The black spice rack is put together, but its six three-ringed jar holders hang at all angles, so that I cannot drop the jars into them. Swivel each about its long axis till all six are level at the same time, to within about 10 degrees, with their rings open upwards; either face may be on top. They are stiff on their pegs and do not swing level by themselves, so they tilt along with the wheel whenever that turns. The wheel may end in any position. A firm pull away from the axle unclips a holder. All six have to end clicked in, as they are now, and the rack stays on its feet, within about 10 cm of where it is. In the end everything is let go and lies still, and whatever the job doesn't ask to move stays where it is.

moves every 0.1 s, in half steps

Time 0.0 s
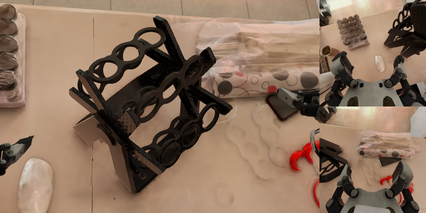C564 R601657339481560578597500524121e630649218 L459653303516560578598501480121e474638183

R486498489506486492494
R473496479515474487494
R458498460515470485491
R450498450513470485493
R464498464508480490500
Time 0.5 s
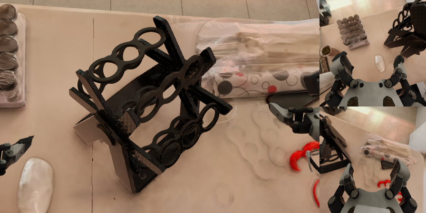C564 R593655333471553580590486542110e635646211 L459653303516560578598501480121e474638183

R466498464511480488493
R454492456515472485494
R447494445515468485491
R448494447515470483494
R450496450515470483491
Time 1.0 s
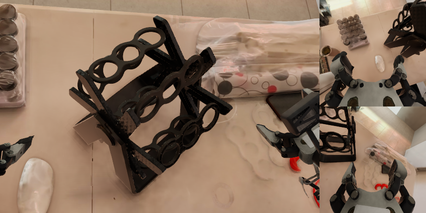C564 R581653321458546578573466559098e644640204 L459653303516560578598501480121e474638183

R452494452515468485493
R456496454515468483490
R456496458515468483493
R458496460515468485491
R460496462515468483494
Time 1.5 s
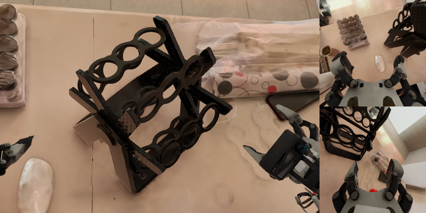C564 R570651311443543570547447570083e653634203 L459653303516560578598501480121e474638183

R462500464515468483500
R461496468517468485500
R465498472517468483500
R467498476517468483500
R469498480517468485500
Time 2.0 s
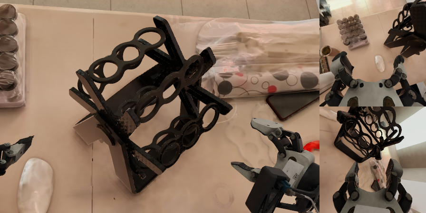C564 R561650303430542558517431570082e661629210 L459653303516560578598501480121e474638183

R471500481517470483500
R475502485517470483500
R475500485517470485500
R488502495510482490500
R488502495510482490500
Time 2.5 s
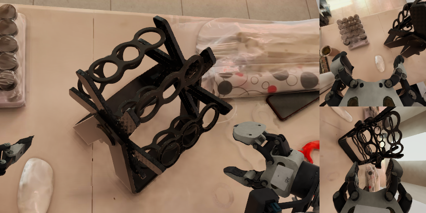C564 R555650300423544547492422562082e665627219 L459653303516560578598501480121e474638183

R486504493513478487500
R488502495511482488500
R490502498510482490500
R490504496513478489500
R492504500511482488500
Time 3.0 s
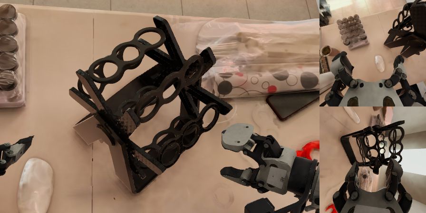C564 R552651298420548537474417550082e666625226 L459653303516560578598501480121e474638183

R492502500513478487500
R490502498517472485500
R496502502510484490500
hold
hold
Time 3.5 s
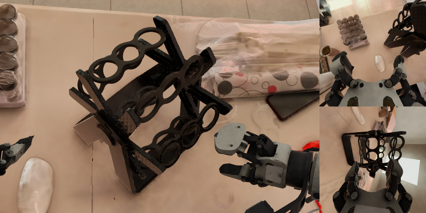C564 R551651298419551530462416539082e666625233 L459653303516560578598501480121e474638183

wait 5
R485516517
R468532533
R460534540
R458534540
R466526532
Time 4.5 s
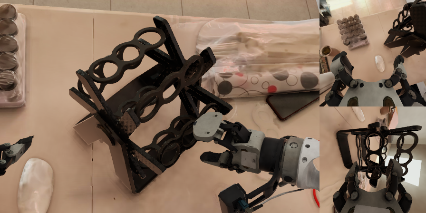C564 R543659306420551530461417539082e658632239 L459653303516560578598501480121e474638183

R475516523e480508533
R483508515500498500477e491498526
R490506510500498500477
R492502506500500500473
R494502504500500500484
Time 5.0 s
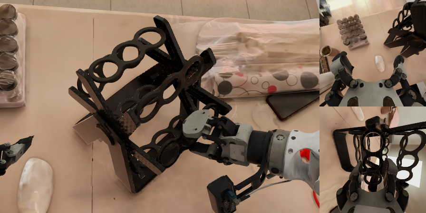C564 R540662308419552529461417539059e655633243 L459653303516560578598501480121e474638183

R494486504500500500486
R494470506500500500486
R490460510500500500486e499492524
R485456513e496490532
R492470508504500500517
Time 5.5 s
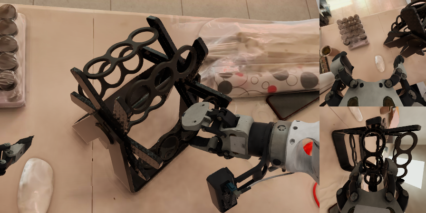C564 R539656310420554528459418541061e655631247 L459653303516560578598501480121e474638183

R496484502504500502517
R511482486502500502513
R523474475e536470492
R536478460502500502495e555454477
R543486448506498504494
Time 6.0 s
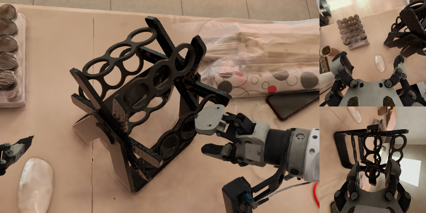C564 R544651304419551529461416538072e662626244 L459653303516560578598501480121e474638183

R536496452
R524526459502500502491
R514550463504500504492
R512566457502500504495
R501570472502500504491
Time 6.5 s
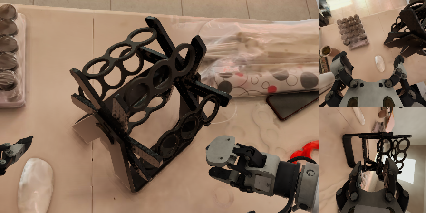C564 R549660296417546532464413534061e669620236 L459653303516560578598501480121e474638183

R489576485500500502491
R482572493502500504495
R468556508502500506500
R457548524502500504500
R452534534504500506500
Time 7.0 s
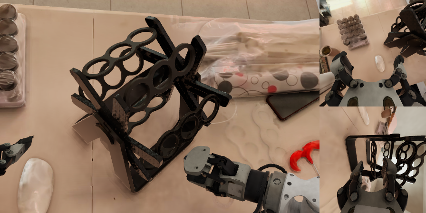C564 R543674297416544532466411532054e662628235 L459653303516560578598501480121e474638183

R469520523
R475514521
R475512523502500502500
R475512523
R479508517
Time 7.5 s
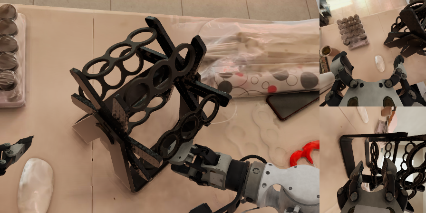C564 R536680303415542533468411531054e655635239 L459653303516560578598501480121e474638183

R483506515
R487506511
R488504509
R488502509502500502500
R488502509
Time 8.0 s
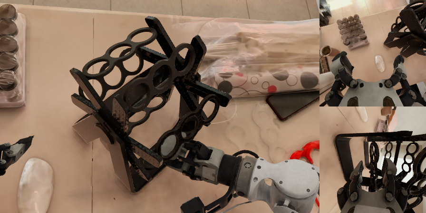C564 R533681306415541533469410531054e651637241 L459653303516560578598501480121e474638183

R490504510
R492502506
R494498502
R496496500
R496496500
R496496500
R496496500
R496496500
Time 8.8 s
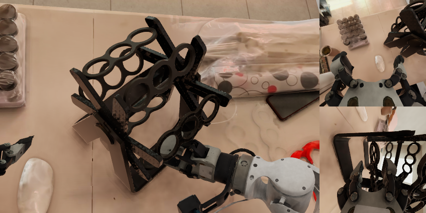C564 R532682307415541533469410531054e650637241 L459653303516560578598501480121e474638183

hold
hold
hold
R496502502500500500475
R494504504500500500475
R496506504500500500460
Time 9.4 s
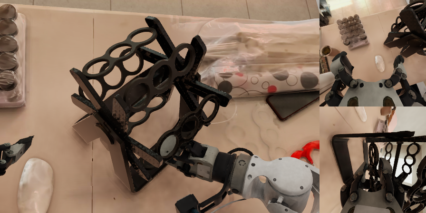C564 R531682307415540533469410530025e650638242 L459653303516560578598501480121e474638183

R500506504500500500468
R506492496502500502482
R512474491506500506494
R517454487510500508494
R517442487512500511494
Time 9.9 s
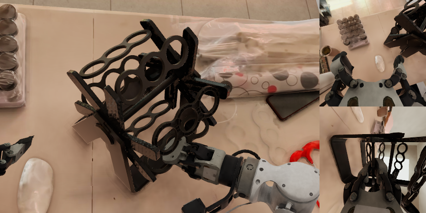C564 R533676305413535535473407526007e653636240 L459653303516560578598501480121e474638183

R512436491511500513494
R508436494512500511494
R502436500512502511494
R498436504511502513494
R492438510511500513494
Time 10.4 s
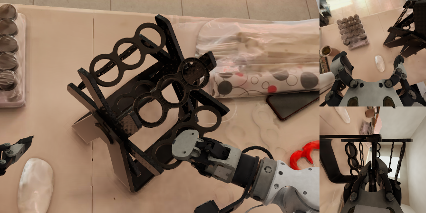C564 R534661305410523538482403518007e657633238 L459653303516560578598501480121e474638183

R487438513511500513494
R485446517512500511494
R485456517510500508494
R494474510506500504518
R500488502504500502518
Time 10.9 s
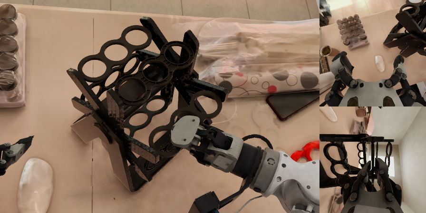C564 R531652307409515539489401511016e656633239 L459653303516560578598501480121e474638183

R517494487502500500513
R529496473
R544496460496500498512
R550496452494500498512
R542498460496500496507
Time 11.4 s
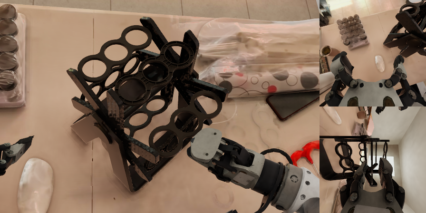C564 R539650299409516539488401512034e664627234 L459653303516560578598501480121e474638183

R533528478496500496523
R532556492494500496522
R528562495494500492513
R522562501494500494521
R518568509494500496519
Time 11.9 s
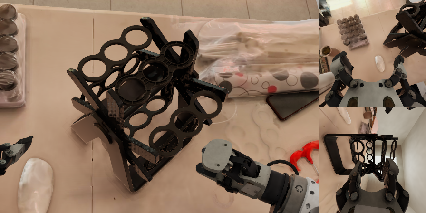C564 R546661298410520538485402515069e666624232 L459653303516560578598501480121e474638183

R516574511494502494511
R499566522494500494508
R486558533494500496507
R484548537496502496500
R491530520
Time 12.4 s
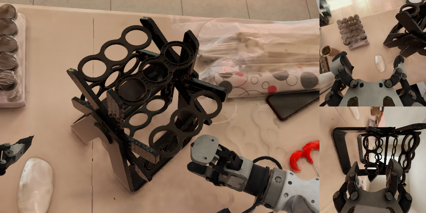C564 R544675304411525538481404519081e660631235 L459653303516560578598501480121e474638183

R487516517
R481512521
R481510523
R485510519
R487510515
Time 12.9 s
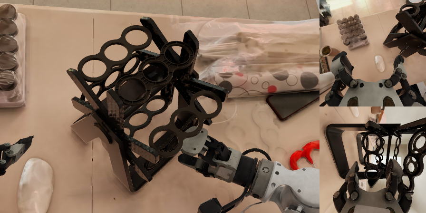C564 R540678308411525538481404519081e655634237 L459653303516560578598501480121e474638183

R489508512
R492508510
R494508510
R494508510
R494508510
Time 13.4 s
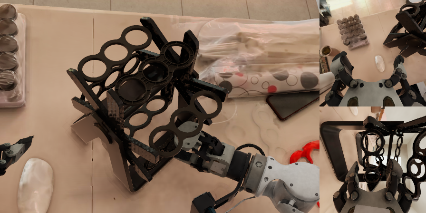C564 R537678311411525538481404519081e653636239 L459653303516560578598501480121e474638183

R496506506
R500506502
R502506500
R502504498
hold
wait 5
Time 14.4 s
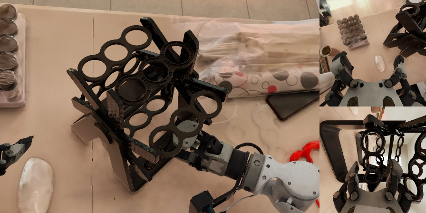C564 R537679311411525538481404519081e652636240 L459653303516560578598501480121e474638183

R498504500498498498478
R494504502498498498478
R494500506500498500473
R496502506500500500484
R502486500502500502487
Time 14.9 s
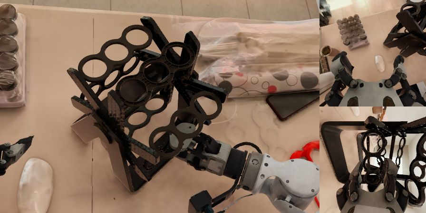C564 R536680311411527536479404520059e652636240 L459653303516560578598501480121e474638183

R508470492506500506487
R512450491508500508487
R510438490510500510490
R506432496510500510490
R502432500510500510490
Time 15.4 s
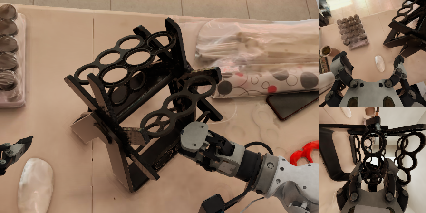C564 R539668309409519537485402514058e656633238 L459653303516560578598501480121e474638183

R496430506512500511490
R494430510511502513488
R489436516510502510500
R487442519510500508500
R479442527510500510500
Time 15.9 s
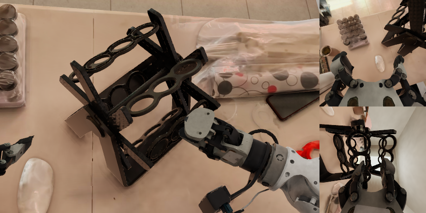C564 R536653311408508539494400505046e657632239 L459653303516560578598501480121e474638183

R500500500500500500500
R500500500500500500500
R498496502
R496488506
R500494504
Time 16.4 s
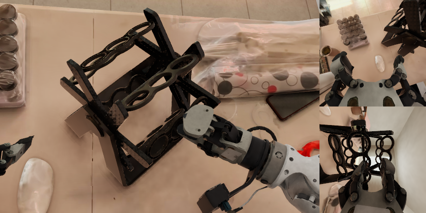C564 R535652312408507538494400505046e656633239 L459653303516560578598501480121e474638183

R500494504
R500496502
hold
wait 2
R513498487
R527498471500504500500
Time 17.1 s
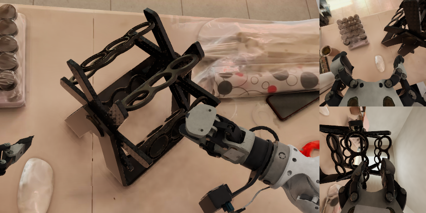C564 R537650310408506539495400504046e658632239 L459653303516560578598501480121e474638183

R536512464489504487539
R534518462477500477539
R511526486475500475525
R488536509475500475507
R483518511487500487500
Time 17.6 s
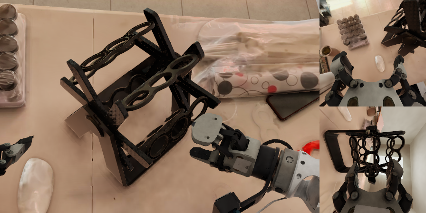C564 R540657306412530537477405523084e662628238 L459653303516560578598501480121e474638183

R483508517496500496500
R481520519496500494500
R481516521
R485514517498500496500
R489514514
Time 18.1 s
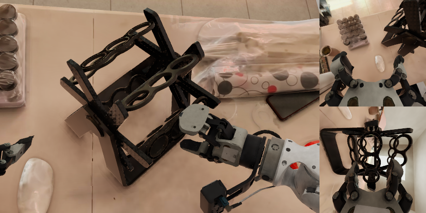C564 R536659311413534536474407525084e657632242 L459653303516560578598501480121e474638183

R490510510496500498500
R492512508
R492510508
R494512508498500496500
R494512508
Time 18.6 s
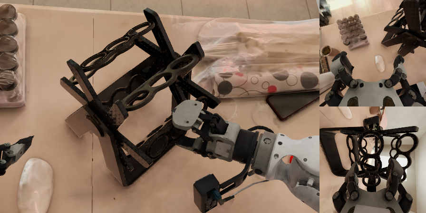C564 R534661312413535535473407527084e654633244 L459653303516560578598501480121e474638183

R496508506
R500508502
R500506500
R500506500
R502506500
R502506500
R502506500
R502506500
R502506500
R502506500
R502506500
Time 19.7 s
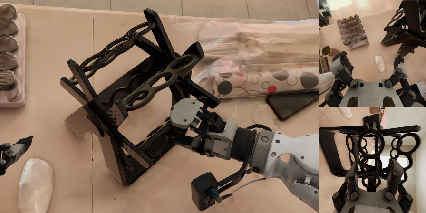C564 R533661313414536535473408527084e653634245 L459653303516560578598501480121e474638183

hold
hold
hold
hold
R502500498500500500478
R502498498500500500478
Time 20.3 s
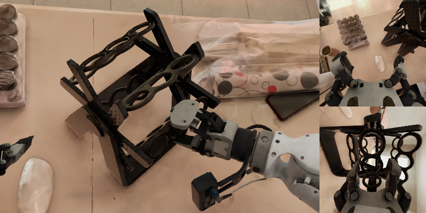C564 R533662313414536535472408527070e653634245 L459653303516560578598501480121e474638183

R500498498500500500470
R498498500500500500481
R496482502506500506485
R496466502511500513485
R490450508519500521485
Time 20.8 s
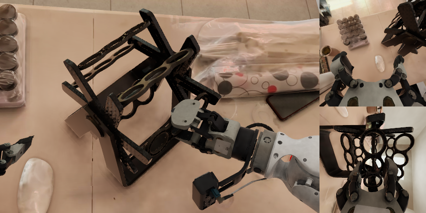C564 R533657314412529537478405521060e653634245 L459653303516560578598501480121e474638183

R483440513523500525490
R477446521525500525490
R473448525525500525490
R475462523519500521490
R477468521515500517490
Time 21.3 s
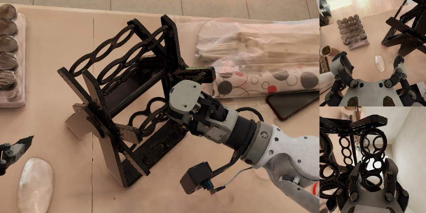C564 R527645320409503540498400501060e649637245 L459653303516560578598501480121e474638183

R487482511510500510516
R496492502504500504516
R515498483500500500512
R530500469
R544504456492500494500
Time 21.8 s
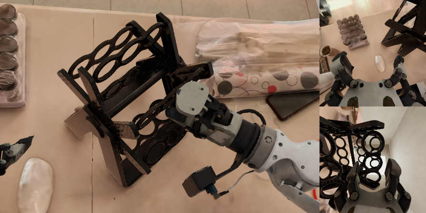C564 R530644316408501540499400500075e651635243 L459653303516560578598501480121e474638183

R548506450487500487500
R546506452487500487500
R538526460487500487505
R534548464483500485505
R532556465481500483500
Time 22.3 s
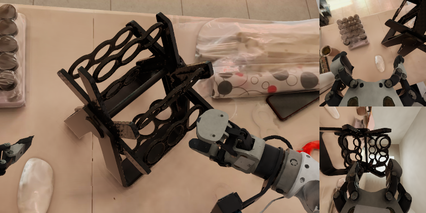C564 R541652306410518539486402514079e662628237 L459653303516560578598501480121e474638183

R513560485483500481500
R496566502483500483500
R488560509483500485500
R492534506490500492500
R483514515496500498500
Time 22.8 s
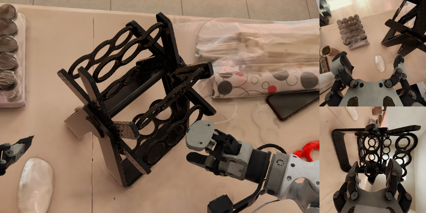C564 R540666306413535536473407526080e660630239 L459653303516560578598501480121e474638183

R477514523
R477512523498500498500
R481512517
R483508513498500498500
R487506511
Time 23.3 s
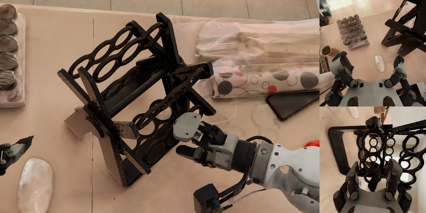C564 R536669311414537535471408528080e655633242 L459653303516560578598501480121e474638183

R489502512
R490506510
R490506508498500500500
R490504508
R492502506
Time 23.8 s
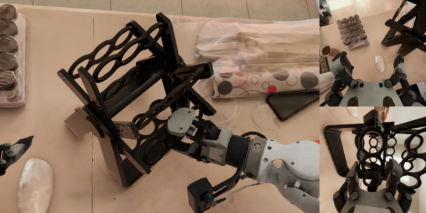C564 R534671313414538535471409528080e652635244 L459653303516560578598501480121e474638183

R496502502
hold
hold
hold
R500496496500498500479
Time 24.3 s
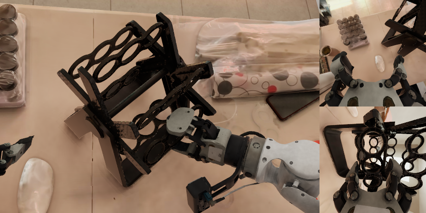C564 R534671313414538535471409529080e652635244 L459653303516560578598501480121e474638183

R500494494500498500479
R500496496500500498474
R498498500500500500484
R500482498498500500485
R504466496496500498485
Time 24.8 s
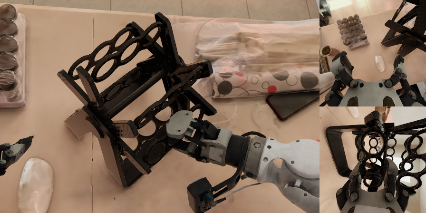C564 R534669312415540534469410530060e652635245 L459653303516560578598501480121e474638183

R498444500496498498485
R492430508498500498490
R489434512500500498490
R487444513500500500490
R492466510502500502516
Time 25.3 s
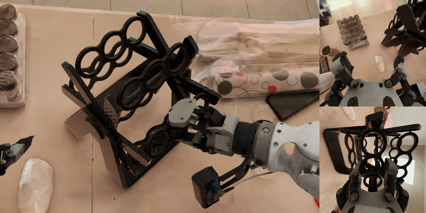C564 R533658313416544532466412533062e652633248 L459653303516560578598501480121e474638183

R498482504502500502516
R515484487500500500512
R527476473
R540484458502500502493
R547494448504500504493
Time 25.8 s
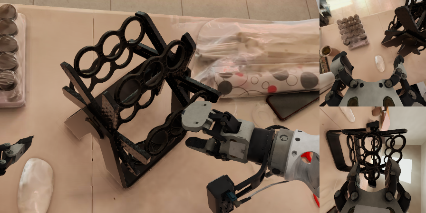C564 R538653308415542533468411531071e658630244 L459653303516560578598501480121e474638183

R540504450502500502495
R526530457502500502487
R518552465504500504488
R516568461500500502493
R501574476500500502487
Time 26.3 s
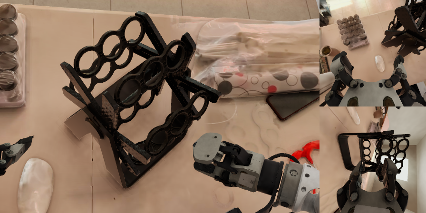C564 R543663299414537534471408528055e664626235 L459653303516560578598501480121e474638183

R486576489502500502488
R480572497502500504493
R467556512502500504495
R457546530502500502500
R452530536504500504500
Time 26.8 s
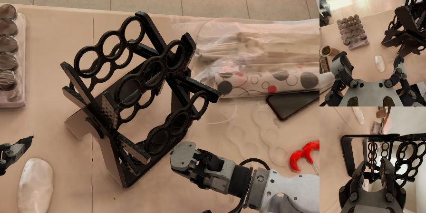C564 R535677302413534535474407525042e655634236 L459653303516560578598501480121e474638183

R471518525
R477512521
R477512525
R477510525502500502500
R481510519
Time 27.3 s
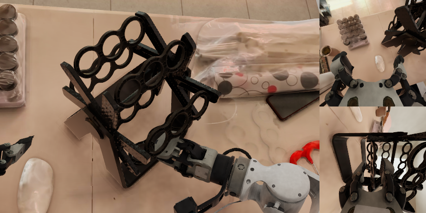C564 R529681308412533535475406524042e648639240 L459653303516560578598501480121e474638183

R485508515
R487504511
R490502510
R490504510
R492504510
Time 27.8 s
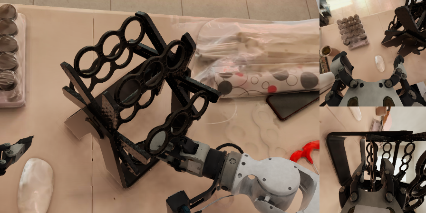C564 R526682310412532535475406524042e644641242 L459653303516560578598501480121e474638183

R492504510
R494502508
R496500504
hold
hold
hold
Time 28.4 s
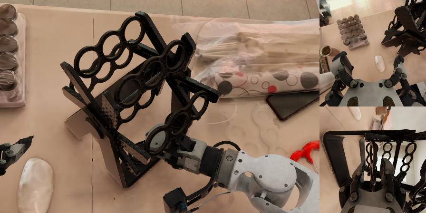C564 R525683312412532535475406524042e643641243 L459653303516560578598501480121e474638183

R500498496500500502477
R502496492500500502477
R502500492500500500468
R500500498500502500479
R506484494504502504491
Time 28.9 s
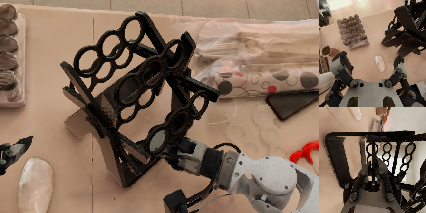C564 R526683311412532536476406523007e644641242 L459653303516560578598501480121e474638183

R513470485508500508493
R517450483513500515494
R517438483517500517494
R513430487517500517494
R508428492517500519494
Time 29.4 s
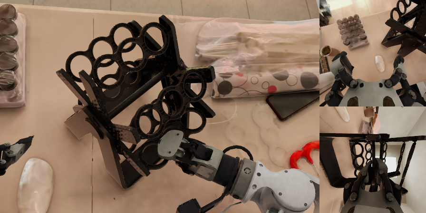C564 R529669307409515539488401511007e649639238 L459653303516560578598501480121e474638183

R502428500517500519494
R496430506517500517494
R492440508515500515494
R490450510513500515494
R494470506508500508518
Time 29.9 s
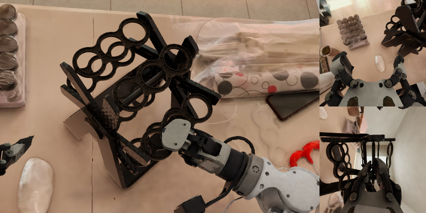C564 R528656308408499540501400499009e650638238 L459653303516560578598501480121e474638183

R500488502502500502518
R517496485500500500519
R531498473500500500508
R544500458
R546498454
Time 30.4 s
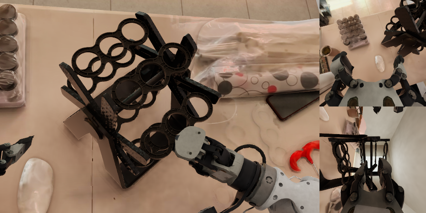C564 R534655302408498539502400498029e656634234 L459653303516560578598501480121e474638183

R536502466
R538468464
R548432454
R530452467
R509488488
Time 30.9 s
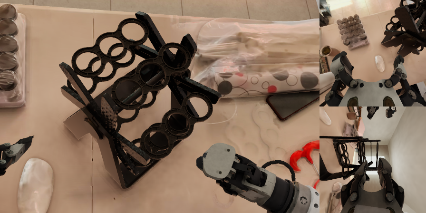C564 R542646294408498539502400498029e666625230 L459653303516560578598501480121e474638183

hold
hold
hold
hold
hold
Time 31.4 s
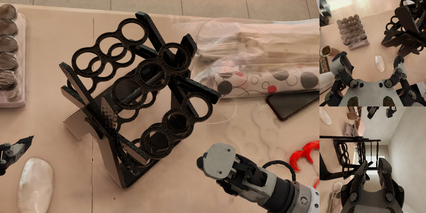C564 R542646294408498539501400498029e666625230 L459653303516560578598501480121e474638183

hold
hold
hold
hold
hold
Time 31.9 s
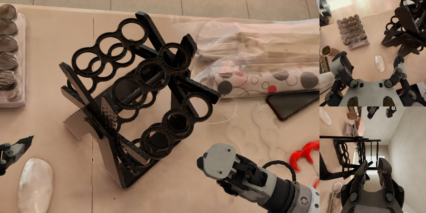C564 R542646294408498540501400498029e666625229 L459653303516560578598501480121e474638183

hold
hold
hold
hold
hold
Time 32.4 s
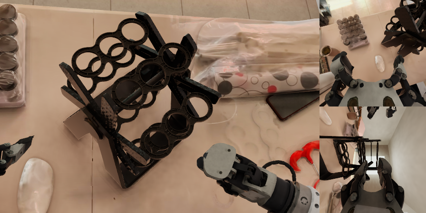C564 R542646294408498540501400498029e666625229 L459653303516560578598501480121e474638183

done
